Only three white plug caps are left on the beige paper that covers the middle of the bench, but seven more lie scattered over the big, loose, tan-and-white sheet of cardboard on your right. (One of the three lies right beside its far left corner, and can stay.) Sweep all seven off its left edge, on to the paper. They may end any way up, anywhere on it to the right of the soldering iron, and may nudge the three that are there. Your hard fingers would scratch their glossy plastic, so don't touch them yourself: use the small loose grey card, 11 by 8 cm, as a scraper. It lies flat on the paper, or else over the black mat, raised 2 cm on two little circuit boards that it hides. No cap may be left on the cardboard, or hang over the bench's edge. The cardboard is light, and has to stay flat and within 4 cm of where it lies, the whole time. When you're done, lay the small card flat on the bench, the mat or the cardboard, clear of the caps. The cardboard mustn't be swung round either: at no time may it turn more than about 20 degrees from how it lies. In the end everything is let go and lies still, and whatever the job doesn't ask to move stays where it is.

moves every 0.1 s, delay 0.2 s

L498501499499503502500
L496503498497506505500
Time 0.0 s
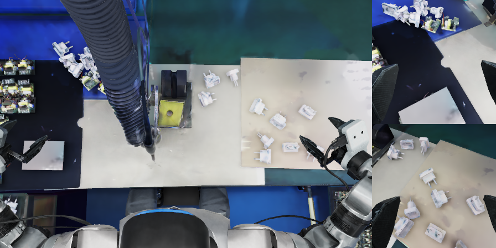C581 R582672273454557567586509551083e575658210 L412677274541559570589493455082e419663209

L492506494494513511500
L488508492492518517500e490473502
L485510490491522520500e489468505
L487511490490525519500
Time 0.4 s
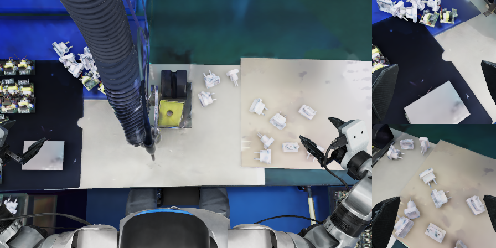C581 R582672273454557567586509551083e575658210 L409678273541568560583500444082e418658211

L486511490490525519500
L484512488489525520500
L482514486488524521500
L483514486489524520500
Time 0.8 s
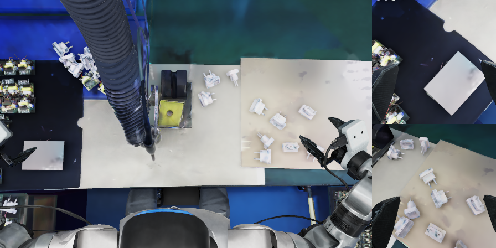C581 R582672273454557567586509551083e575658210 L405681270538582542564509423082e415650214

L484513487489524520500
L482513486488524521500
L480513485487524522500
L479513483487524522500
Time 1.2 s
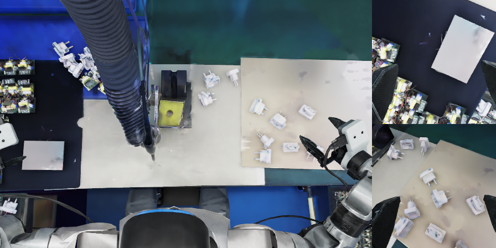C581 R582672273454557567586509551083e575658210 L399685266525594522535512407082e415644220

L482516483487522521500
L484518485488521520500
L494532491493513513500
L502546496497506506500e500507498
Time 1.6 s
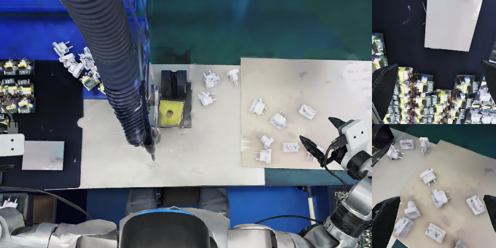C581 R582672273454557567586509551083e575658210 L393691261501600502501502400082e415643223

L504540499e501508500
L501527500
L498514499
L497505499
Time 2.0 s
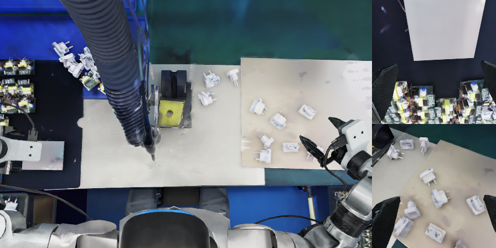C581 R582672273454557567586509551083e575658210 L394703260497600500494500400082e415645223

L497500499
L498499500
L497499500
L497499500
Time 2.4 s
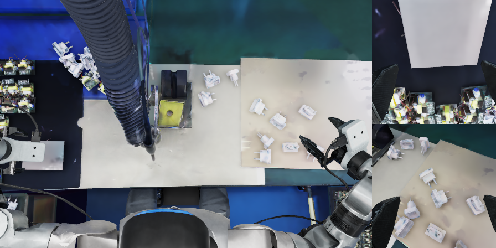C581 R582672273454557567586509551083e575658210 L394706260496600500494500400082e415647223

L498499500
hold
hold
hold
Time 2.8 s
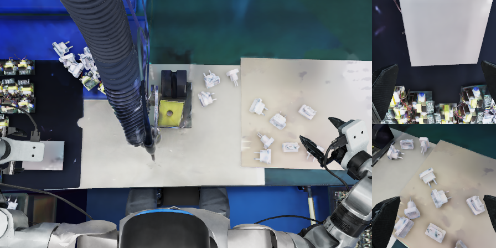C581 R582672273454557567586509551083e575658210 L393706260496600500495500400082e415647223

L501501498
L502502497501500500500
L504503497
L504502499503501500500
L503502501503501500500
L502502503
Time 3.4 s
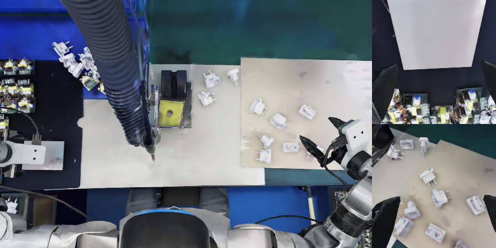C581 R582672273454557567586509551083e575658210 L393707258496600499495499400082e415646222

L501503504
L501504502
L501505501
L500506500
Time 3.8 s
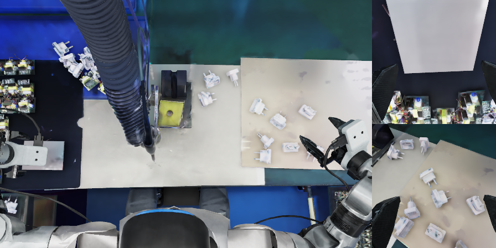C581 R582672273454557567586509551083e575658210 L394708258496600502494501400082e415646221

L500507500
L500507500
L500504500
L500502500
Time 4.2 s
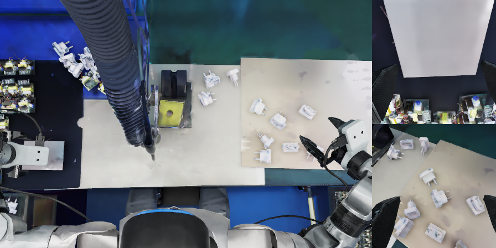C581 R582672273454557567586509551083e575658210 L394710259495600502494502400082e415647221

hold
hold
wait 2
L501501500500500499460
L501501500500500499460
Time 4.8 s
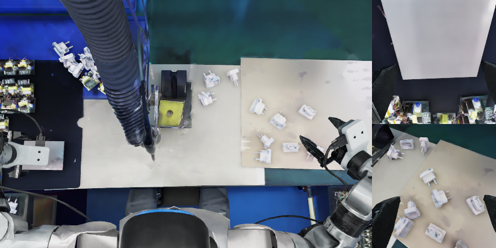C581 R582672273454557567586509551083e575658210 L394710258495600502494502400082e415647221

L501501500500500500460
L501501500500500500460
L509488500499498500460
L518475500499497500490
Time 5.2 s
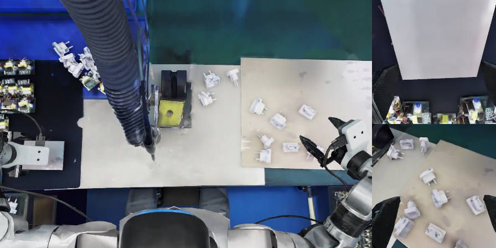C581 R582672273454558567586509551083e575658210 L394710259496600502494502400080e415646221

L545477502499492499490
L567484508501487498490
L582499509502484497490
L582507507503482498490
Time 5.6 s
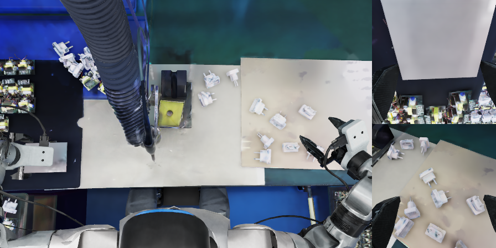C581 R582672273454558567586509551083e575658210 L402705257493600498500498400080e415640218

L564523503501485500490
L544536495498489503490
L519531492497494504490
L504518494498497504490
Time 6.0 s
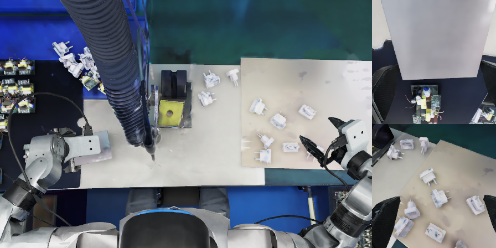C581 R582672273454558567586509551083e575658210 L430709261500600502518502402080e415645220

L497508497500499503490
L499507501
L499504502501501501514
L500502501
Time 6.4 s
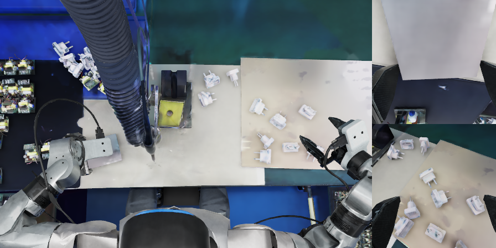C581 R582672273454558567586509551083e575658210 L433716259496600499523500403080e416654223

hold
hold
hold
hold
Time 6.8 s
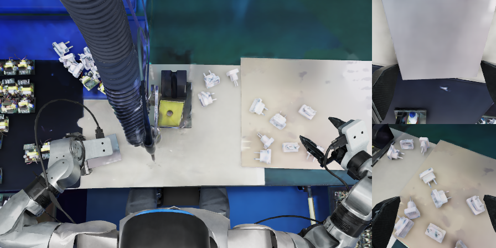C581 R582672273454558567586509551083e575658210 L432717259496600499523500403082e416654222

L502499501503500488500
L503498501506500476500
L504497502508500467500
L505497504509499465500
L504497504509499464500
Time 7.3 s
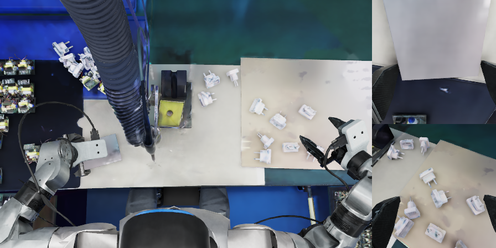C581 R582672273454558567586509551083e575658210 L432716258511599502521500402082e416652218

L503497503509499464500
L501498501509499465500
L499499499508499467500
L497499498506499475500
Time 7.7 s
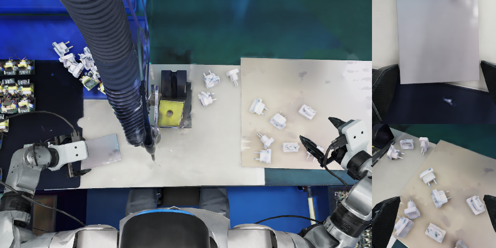C581 R582672273454558567586509551083e575658210 L434716259552585511521500402082e417656214

L496499496504499482500
L495500495501499491500
L496500496500499497500
L498500496
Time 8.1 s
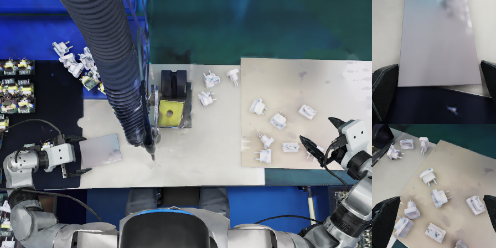C581 R582672273454558567586509551083e575658210 L435716260574565516521500402082e422667219

L499500497
L499500498
L499500498
L499500498
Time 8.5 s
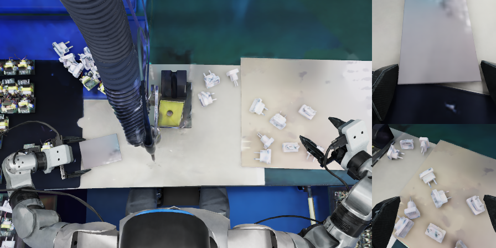C581 R582672273454558567586509551083e575658210 L435716259575564517521500402082e422667220

hold
hold
hold
R494502498500496499500 L500499500500500500460
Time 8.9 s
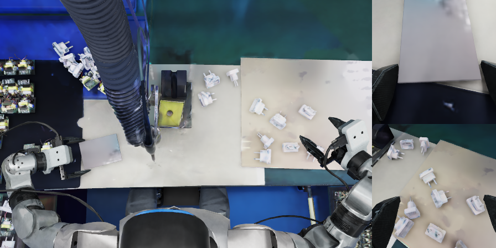C581 R582672273454558567586509551083e575658210 L434716259575564517522500402082e422667220

R487505496500493498500 L500499500500500499460
R471511492500483494500 L500499500500500499460
R459515489499476492500e500496488 L500499501500500500460
R450518487499470490500e502492489 L515491496501498500460
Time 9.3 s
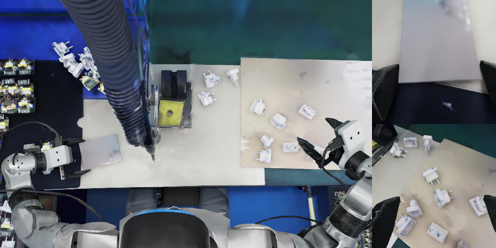C581 R579673272451558565583508555083e575658209 L434716259575564516522499402080e422667219

R445518487499467492500 L530484490501496500490
R443517487501466492500 L553484482502495499490e484456460
R445519485500467491500 L566486486505492498490e489458471
R446520484500467490500e505490508 L573491480504491497490
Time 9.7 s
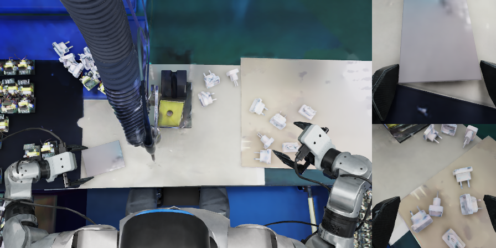C581 R561680267437566541555501583083e575656207 L441714253572567518527497404080e419660209

R447521484499468490500e507488515 L574493478504490497490
R446521483498468491500 L569494481504491499490
R444521483498468493500 L567496481504492500490
R448523481498468490500 L562502491502495500490
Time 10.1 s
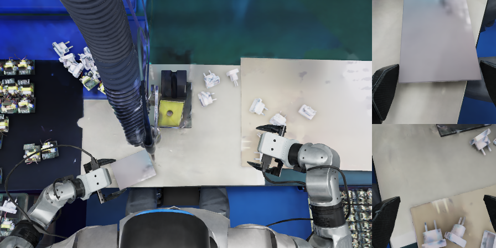C581 R546685264436574518523497597083e576654210 L462712245571565527537498407080e417651201

R450525479497469490500 L558506499
R452526478496470489500 L537508502
R454526479495471489500 L517509494
R466522481495478491500 L505508493
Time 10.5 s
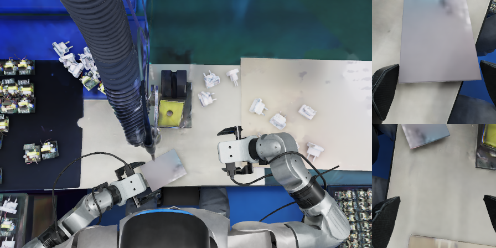C581 R526691261442581494483495598083e575656224 L483713244570563534543502410080e421659199

R478518485496485493500 L504507498
R491511491498493496500e494500513 L505503499
R496504497500497498500e498496508 L503502498
R499501498 L502502497
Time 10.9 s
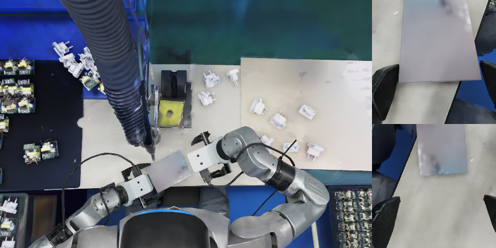C581 R514697256454585477458502591083e569660236 L485716244569564533543501410080e422663199

R497499498 L502501497
R497499499 L502501497
R497499500 L502501497
R498499500 L502501497
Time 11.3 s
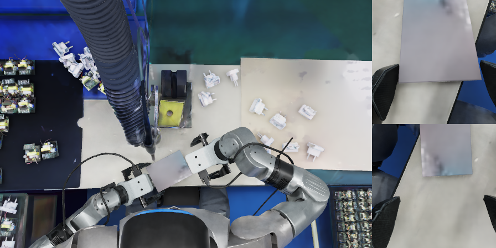C581 R515698256455586476458502591083e569659237 L485716244570564534543501410080e422664199

R498499500 L501501497
L501501498
L501501498
L501501498
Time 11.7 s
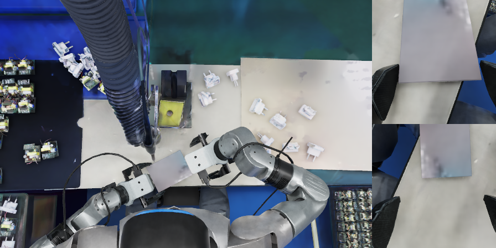C581 R514697256454586476457502590083e569659238 L485716243570563534542501409080e423664199

hold
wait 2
L499500499500500500514
L499499499
L498495499
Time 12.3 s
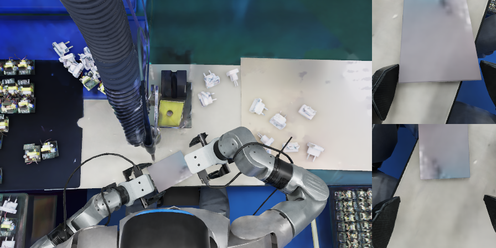C581 R514697256454586476457502590083e569659238 L486716243570563533542501409080e423664199

L497491499
R495503499 L477486497
R491506498 L459480496
R480513496500499499500e487508512 L449473507504495498500
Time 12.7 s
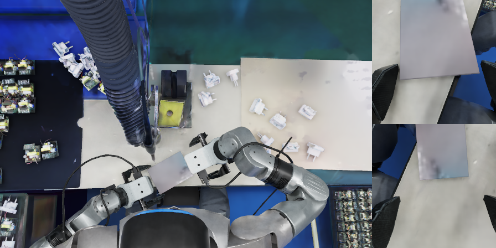C581 R514697256454586476457502590083e568660238 L484716241569566531542499409082e421660199

R473519496e480513515 L450466524508489496500
R479525496500499498500 L452464534509485496500
R489528497 L451465535510484497500
R497522501 L462470533510488498500e503484492
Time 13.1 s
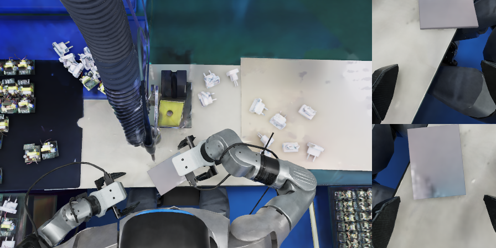C581 R505701254454585474455502589083e564663242 L466710237566568532548495412082e417644197

R499516501 L472475529510492499500e504493491
R501509501 L486483521508496500500
R500504501 L493489513506498500500
L498492511505499500500
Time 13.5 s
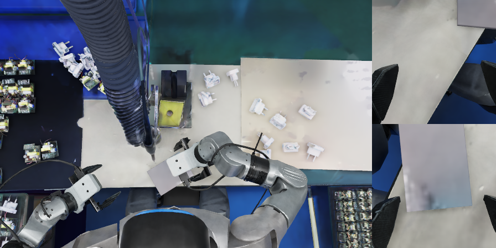C581 R503708253455585474456504590083e561666242 L454704243562566542559497419082e418637196

L498493510505499499500
L499493509505499500500
L499493509505500500500
L499494507504500500500
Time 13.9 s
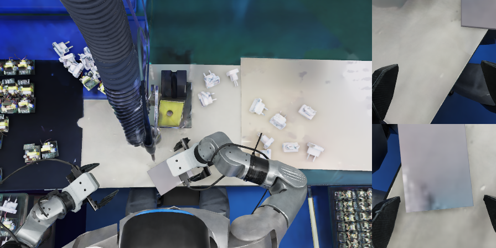C581 R503709254455586474456504590083e561666242 L453703245562566544559498419082e418636195

L500496505
L500498503
hold
hold
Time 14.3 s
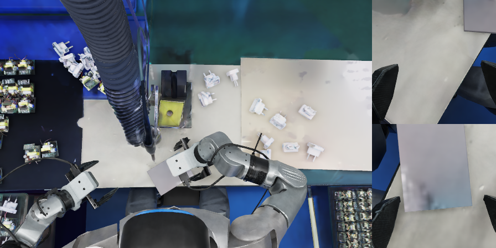C581 R503709254455586475455503589083e561666242 L453701246562564545559500419082e418636195

R500502498501498500500
R500503498501495501500
R500503497501494501500
R501503498501494501500
R501504499501496500500
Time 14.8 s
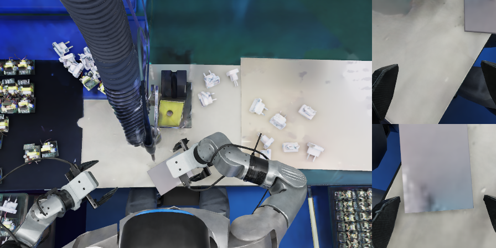C581 R503709253455586474452502588083e561666242 L453701246562564546559500419082e418636195

R501505500
R501505501
R500504501
R500505501
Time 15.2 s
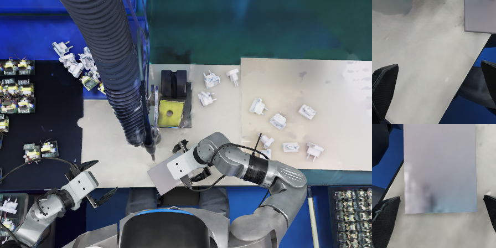C581 R503711253456586473449501586083e561666242 L453701246562564546559500419082e418636195

R500505500
R500505500
R501505500
R500503500
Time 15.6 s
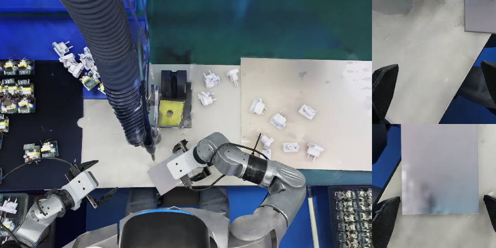C581 R503713253456586473448501586083e560667242 L453701246562564546559500419082e418636195

hold
hold
hold
hold
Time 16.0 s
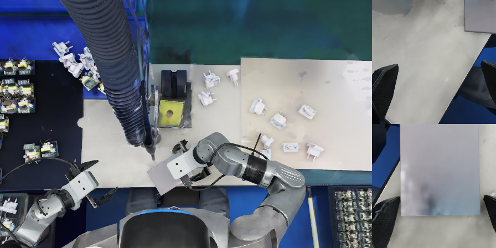C581 R503713253456586473448501585083e560667242 L453701246562564546559500419082e418636195

R501501500500500500460
R501501500500500500460
R501501501501501500460
R501501501500501499460
R507487504500503499460
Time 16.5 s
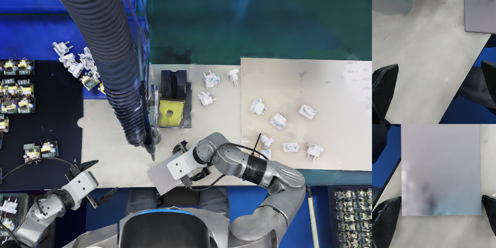C581 R503713253456585472447501585080e561666241 L453701246562564546559500419082e418636195

R513472506500506499490
R528459513500512501490
R537455518500516502490
R542454521503514491490
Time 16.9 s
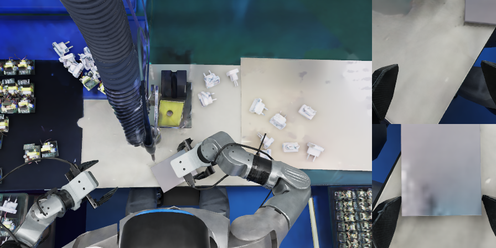C581 R507709255457587476453501588080e563663241 L453701246562564546559500419082e418636195

R538451521505509481490
R542458522505507476490
R549468522503508475490
R553478524502507477490
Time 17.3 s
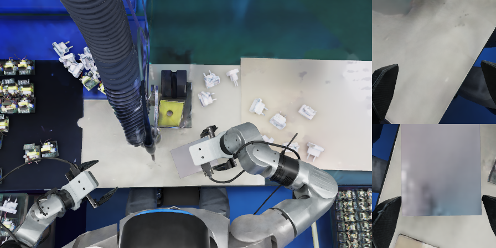C581 R522693262467594487467501594080e571651241 L453701246562564546559500419082e418636195

R555481529502506478490e504465500
R556483530503505479490e502469499
R555484529502505479490
R554487528502505479490
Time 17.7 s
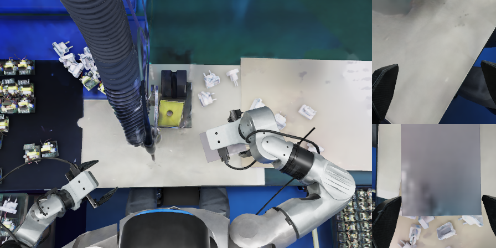C581 R539683272494600493475505597080e572639243 L453701246562564546559500419082e418636195

R556485532504506478490
R556484531504506478490
R557484529504507478490
R560488518503506479490
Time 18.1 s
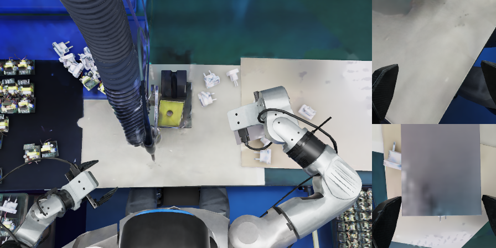C581 R556679282519598496481507598080e571633244 L453701246562564546559500419082e418636195

R561489510503505481490
R562488506504505481490
R562487506504505481490
R562488505504505481490
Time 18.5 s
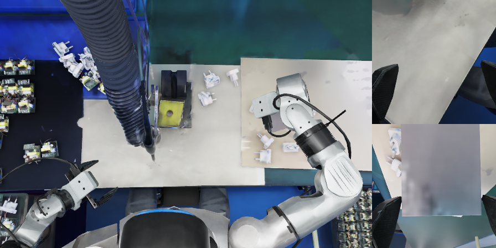C581 R575676287542591497488508599080e570630245 L453701246562564546559500419082e418636195

R563488504505505481490e500496499
R561492502505505482490e499499501
R560497500504506483490
R547501499503505487490
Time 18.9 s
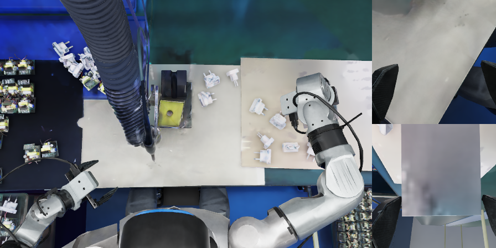C581 R594674289561579499494506600080e571630244 L453701246562564546559500419082e418636195

R533501500502504491490
R519497499502503495490
R511495499501502497490
R506494498
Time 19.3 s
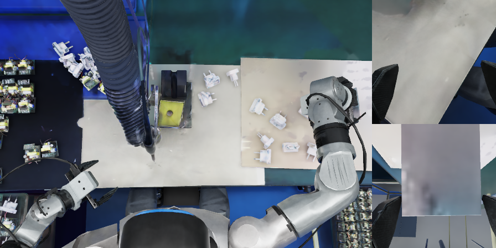C581 R608676290571571499498504600080e570632246 L453701246562564546559500419082e418636195

R506494498
R506494498
R506494498501502499490
R504495499
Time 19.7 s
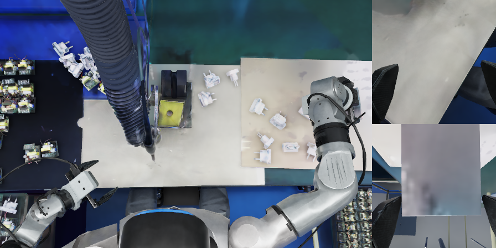C581 R609676290571570499498504600080e570633246 L453701246562564546559500419082e418636195

R502496500
R501498500
hold
hold
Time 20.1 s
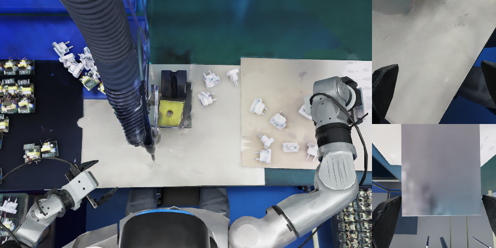C581 R610675289572569499498504600080e570633246 L453701246562564546559500419082e418636195

R500504500
R500509500
R499522500
R496532501
R494531500
R494524499501502502490
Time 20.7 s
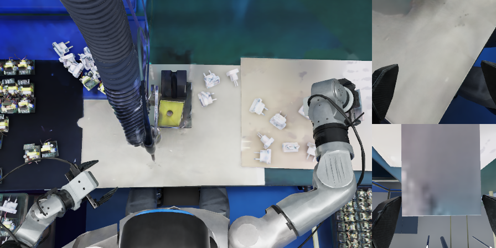C581 R610681289573569499498504600080e570635246 L453701246562564546559500419082e418636195

R480514499501502505490
R466509498500501507490
R454506498500500509490
R452504498500500509490
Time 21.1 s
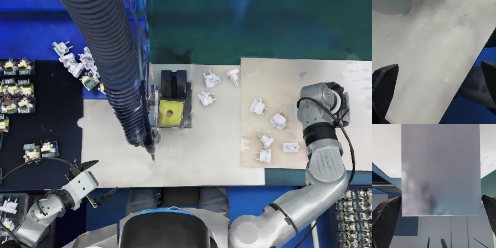C581 R606687289571571499499503600080e569638248 L453701246562564546559500419082e418636195

R451504499500501509490
R451504499500501509490
R450505499500501509490
R449505498500500509490
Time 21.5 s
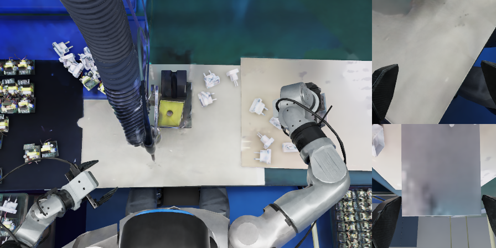C581 R590687289565576499499503600080e568637248 L453701246562564546559500419082e418636195

R449504498500500508490
R448504498500500508490
R448504499500499507490
R448504499500499507490e479497518
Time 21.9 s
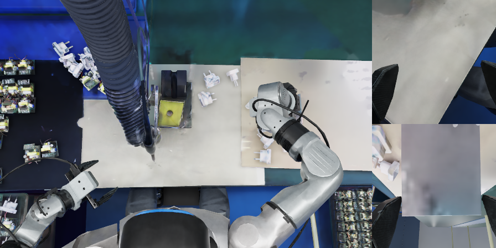C581 R574688289558582498500503600080e565637252 L453701246562564546559500419082e418636195

R450504498499499506490e475496519
R455506493497501504490
R464507492497501503490
R468505495
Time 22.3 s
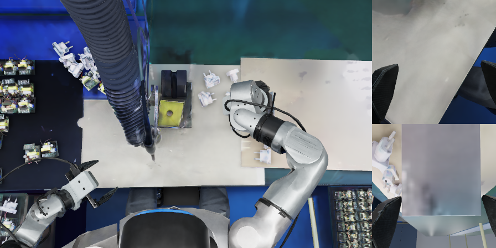C581 R557689290552586500498501600079e558637258 L453701246562564546559500419082e418636195

R498487497499501500490
R526471498
R544458496498500498490
R543457495496497498490e524461475
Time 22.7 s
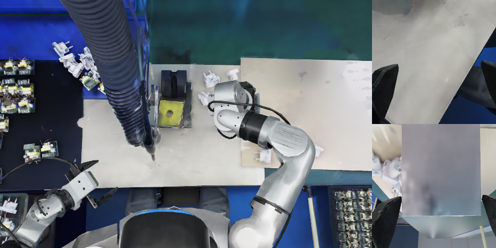C581 R552686289551586500500500600079e554635260 L453701246562564546559500419082e418636195

R549474484496496497490e525471469
R555495472495497496490
R558508466495497496490
R557507470497496495490
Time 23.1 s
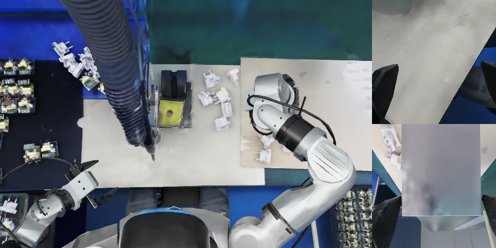C581 R571672287555584500502499600079e565623249 L453701246562564546559500419082e418636195

R560506472498496495490
R560506473497496495490
R559505474497496495490
R557505474498496495490
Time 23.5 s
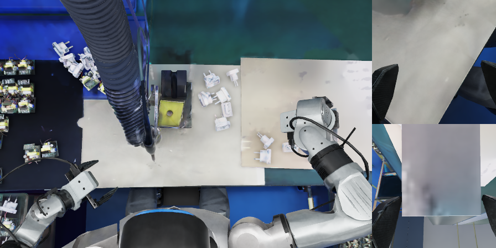C581 R594673275559581498503501600079e574622234 L453701246562564546559500419082e418636195

R543504480498497497490
R530504487498497498490
R514504494
R506503496
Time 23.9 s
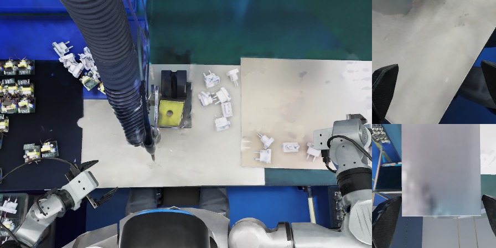C581 R612674266563577498501502600079e576622225 L453701246562564546559500419082e418636195

R500503498
R500503498
R500503498
R499503499
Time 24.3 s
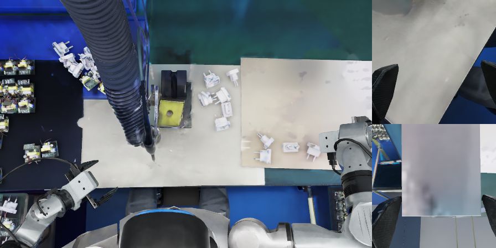C581 R615674265564577499499502600079e576622224 L453701246562564546559500419082e418636195

R499502499
hold
hold
hold
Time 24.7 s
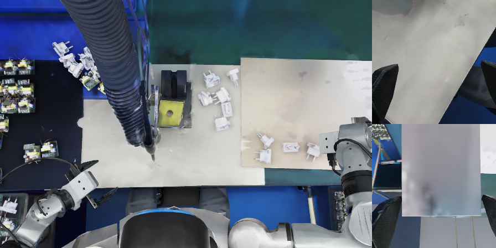C581 R615674265564577498499503600079e576622224 L453701246562564546559500419082e418636195

R492501501500501502490
R486501500500501504490
R468501500501502509490
R454500500501503513490
R443501499501504516490
R439502499501504517490
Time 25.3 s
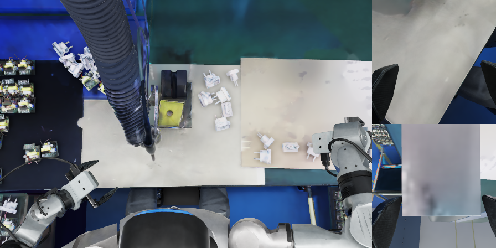C581 R606675265558582497500503600079e576621224 L453701246562564546559500419082e418636195

R447511499501504515490
R455519499501503512490
R466528500501502508490
R472533499500502506490
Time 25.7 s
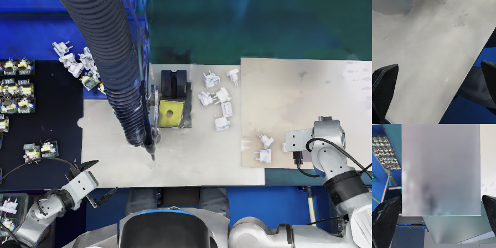C581 R590677265545589496503503600079e576621224 L453701246562564546559500419082e418636195

R477533498500502505490
R480531498500502505490
R470521499500502506490
R460511500500502507490
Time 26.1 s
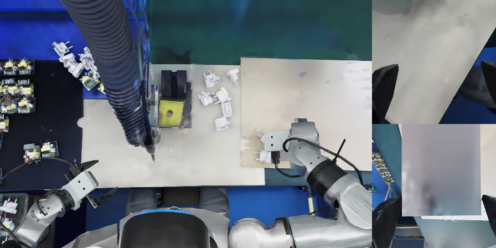C581 R580689265538593496502503600079e574623233 L453701246562564546559500419082e418636195

R452504501501502506490e493512522
R450502500500502505490e491515525
R450500502501502504490
R452497505502502503490
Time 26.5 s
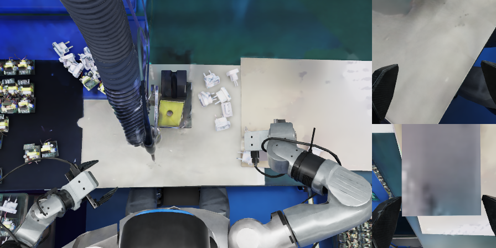C581 R567693265532595495502504600079e572627240 L453701246562564546559500419082e418636195

R462498501
R470499500
R502483499
R530467498
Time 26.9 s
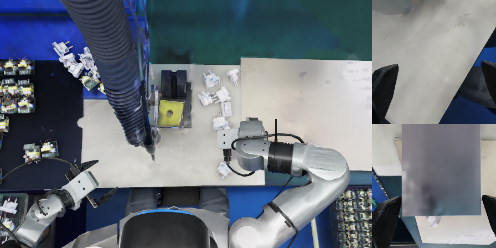C581 R551694267529596496502503600079e567631249 L453701246562564546559500419082e418636195

R548454495500500498490
R546455491497496498490
R554472489496497493490
R562489489495498489490
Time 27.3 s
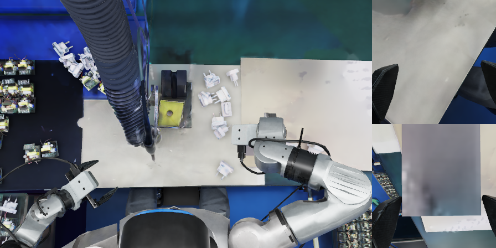C581 R561680267530595499507499600079e571623240 L453701246562564546559500419082e418636195

R565498491495498486490
R567497493497498485490
R567497494498499485490
R567497494499499486490
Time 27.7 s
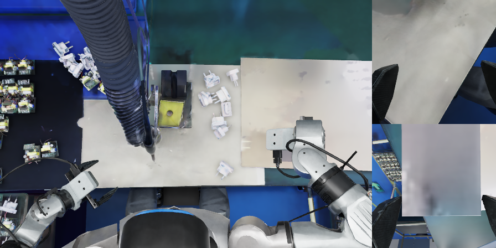C581 R582675264541591495507503600079e575620226 L453701246562564546559500419082e418636195

R565497495499500486490
R563497494499500487490
R548497495499500490490
R534498497500500493490
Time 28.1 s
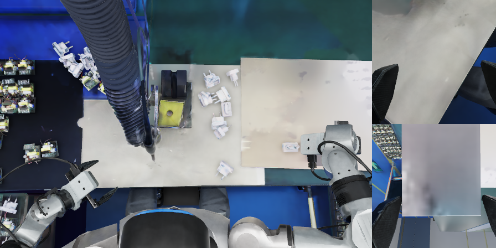C581 R605675261556583493508503600079e576621222 L453701246562564546559500419082e418636195

R517499499500500496490
R507499500
R502499500
hold
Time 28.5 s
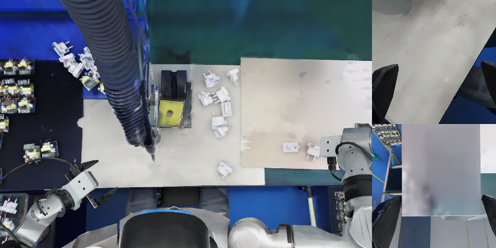C581 R615675260562578493508503600079e576622223 L453701246562564546559500419082e418636195

hold
R500501508500499499490
R500502516500497498490
R499516519500497498490
R500529516501498498490
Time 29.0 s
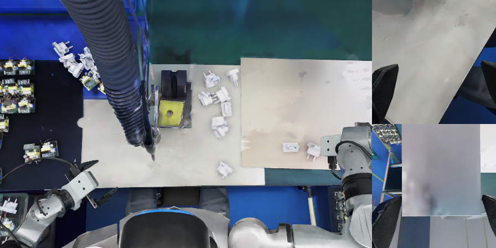C581 R615675263563577494505503600079e576622226 L453701246562564546559500419082e418636195

R497535507
R497531500502503501490
R483519493502505505490
R470510490501506509490
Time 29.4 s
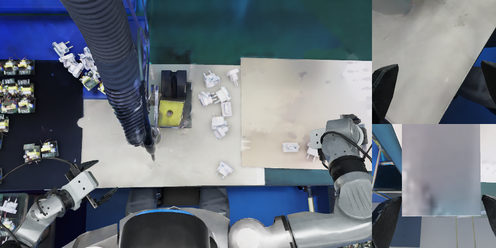C581 R614686267565576496501504600079e575625233 L453701246562564546559500419082e418636195

R461504487501506512490
R458505489501505514490
R456505491502505514490
R455506492501505514490
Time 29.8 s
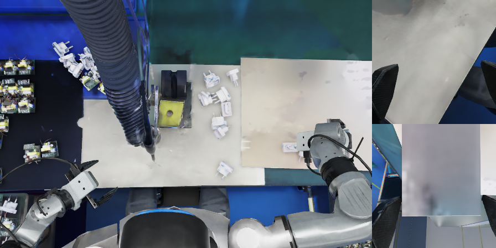C581 R604689265557582494505503600079e575625232 L453701246562564546559500419082e418636195

R454505497501505513490
R453504502501504511490
R452504505501504509490
R451503506501504508490
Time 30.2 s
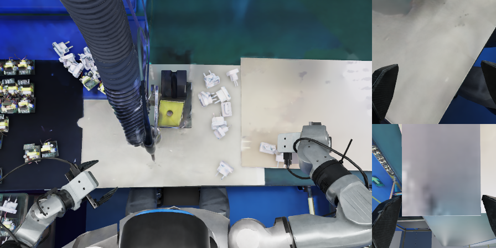C581 R590690263544590493509503600079e575624232 L453701246562564546559500419082e418636195

R452502507501505506490e493511522
R451500508501505505490e490514526
R450498513502505503490
R450495516502505501490
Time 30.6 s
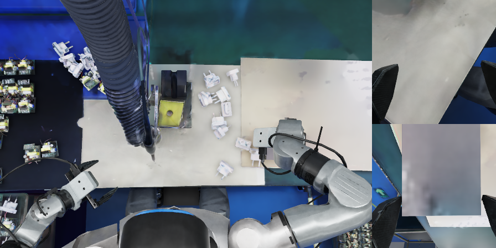C581 R571693266536593491513504599079e571627242 L453701246562564546559500419082e418636195

R454496513501506499490
R458496512501506498490
R465496510500506498490
R471497509500505498490
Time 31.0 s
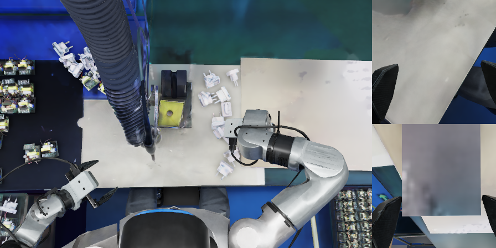C581 R555693271536593492515503599079e564632252 L453701246562564546559500419082e418636195

R502482500501503500490
R529468491501501502490
R546457483500499503490
R544457477497496504490
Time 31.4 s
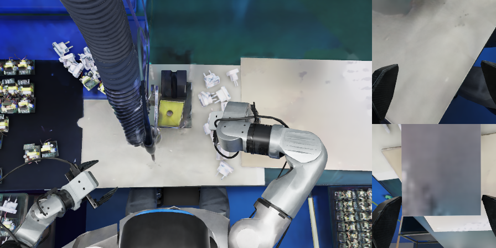C581 R551689274537593491521501598079e559631256 L453701246562564546559500419082e418636195

R539480483503503511490
R535504487507510518490
R529519492511515523490
R524517499515516525490
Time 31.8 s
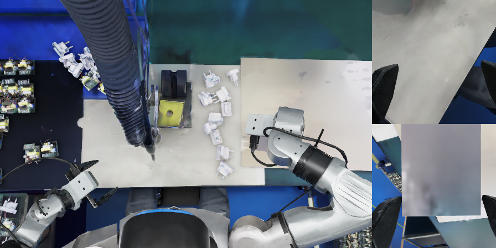C581 R570678266525596492530500595079e572620235 L453701246562564546559500419082e418636195

R520518502517516526490
R519519502517517527490
R517521502516519527490
R517520503517520527490
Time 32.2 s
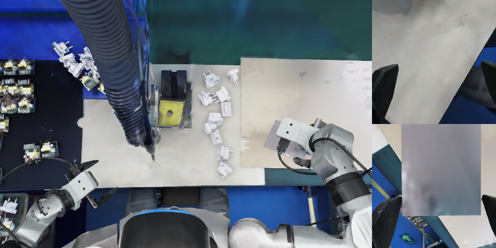C581 R581685264497600507550495586079e576621222 L453701246562564546559500419082e418636195

R515519505517520526490
R514517507518520525490
R511510508515516518490
R511503509513514512490
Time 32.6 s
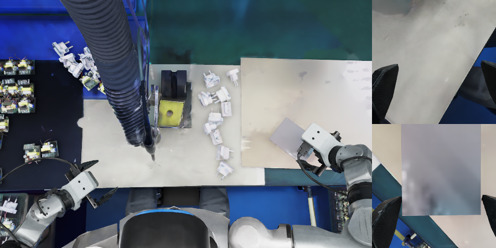C581 R586694262473594523567501574079e576623223 L453701246562564546559500419082e418636195

R508497508508508506490
R505497504504505503490
R505496502502503500490
R504498500501503500490
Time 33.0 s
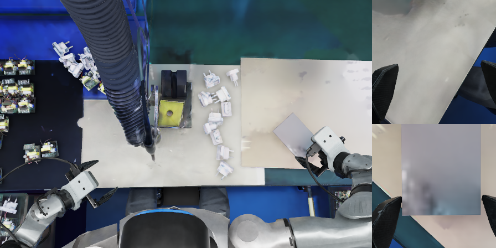C581 R588697264464586537575503566079e577628227 L453701246562564546559500419082e418636195

R503498500501503500490
R503498499
R503499499
R503499499
hold
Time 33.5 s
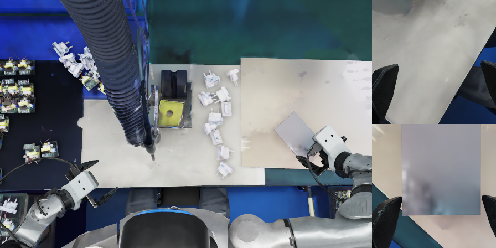C581 R588697264464585538576503565079e577628227 L453701246562564546559500419082e418636195

hold
hold
R500505500
R500509500
R500520500499500499490
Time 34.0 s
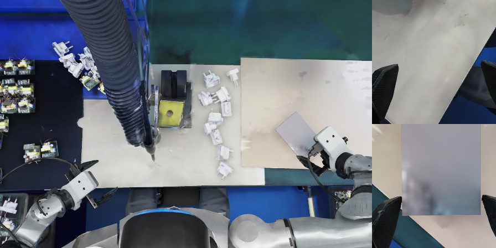C581 R589697264465585538577503564079e577629228 L453701246562564546559500419082e418636195

R499528502498499498490
R500530502
R502527502
R503519502
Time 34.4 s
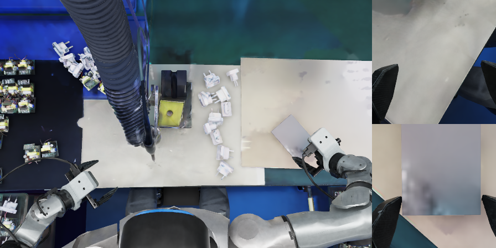C581 R588705263465587536577504564079e577633230 L453701246562564546559500419082e418636195

R502511504
R502504505
R500501503
hold
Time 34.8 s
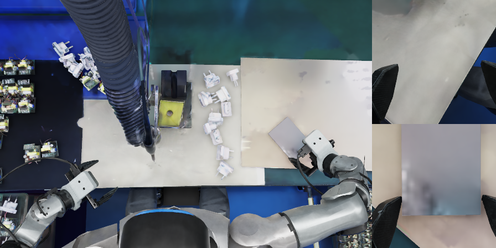C581 R588712263466587536577503564079e577640233 L453701246562564546559500419082e418636195

hold
hold
hold
R500500500499500500514
hold
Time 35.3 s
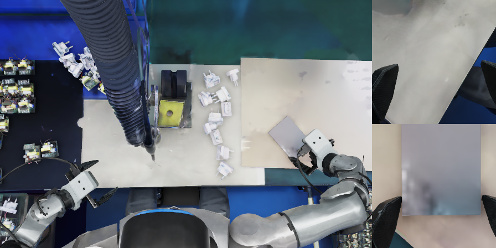C581 R588712264466587537577503564079e577640233 L453701246562564546559500419082e418636195

R501496499
R501491499
R501467496
R502447491
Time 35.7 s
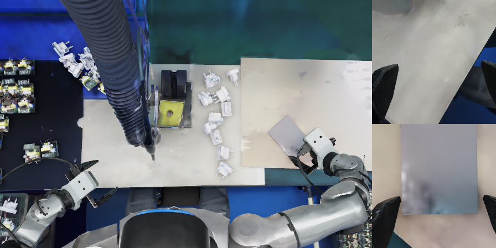C581 R589710265467587537577502563082e577638232 L453701246562564546559500419082e418636195

R500453488497499501500
R494474486494498502500
R495491492495498501500
R497496498
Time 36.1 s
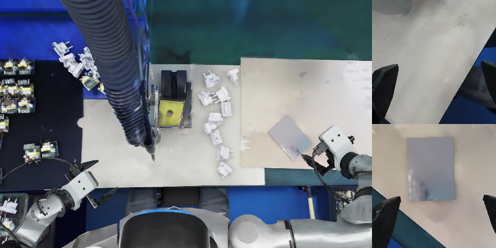C581 R591693264468586539578500562082e577626225 L453701246562564546559500419082e418636195

R497501499
R497500501
R498500502
R498500502
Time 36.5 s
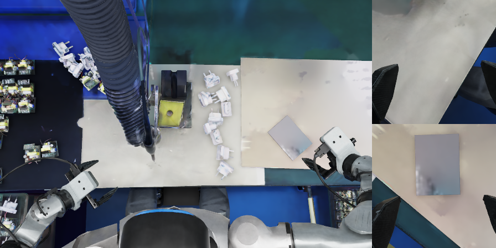C581 R591692262468587536578503563082e577624223 L453701246562564546559500419082e418636195

R499500502
hold
hold
hold
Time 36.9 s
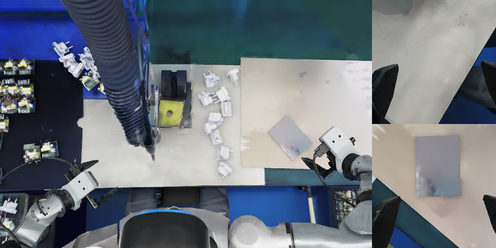C581 R590691262467587537577503563082e577624223 L453701246562564546559500419082e418636195

hold
hold
hold
hold
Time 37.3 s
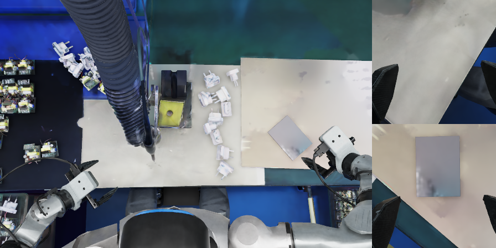C581 R590691263467587536577503563082e577624223 L453701246562564546559500419082e418636195

hold
hold
hold
hold
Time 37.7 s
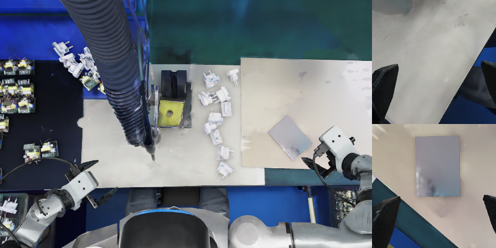C581 R590691263467587536577503563082e577624223 L453701246562564546559500419082e418636195

hold
hold
hold
hold
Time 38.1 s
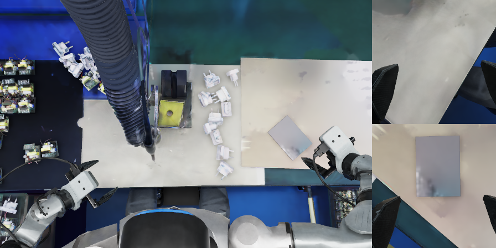C581 R590691263467587536577503563082e577624223 L453701246562564546559500419082e418636195

done
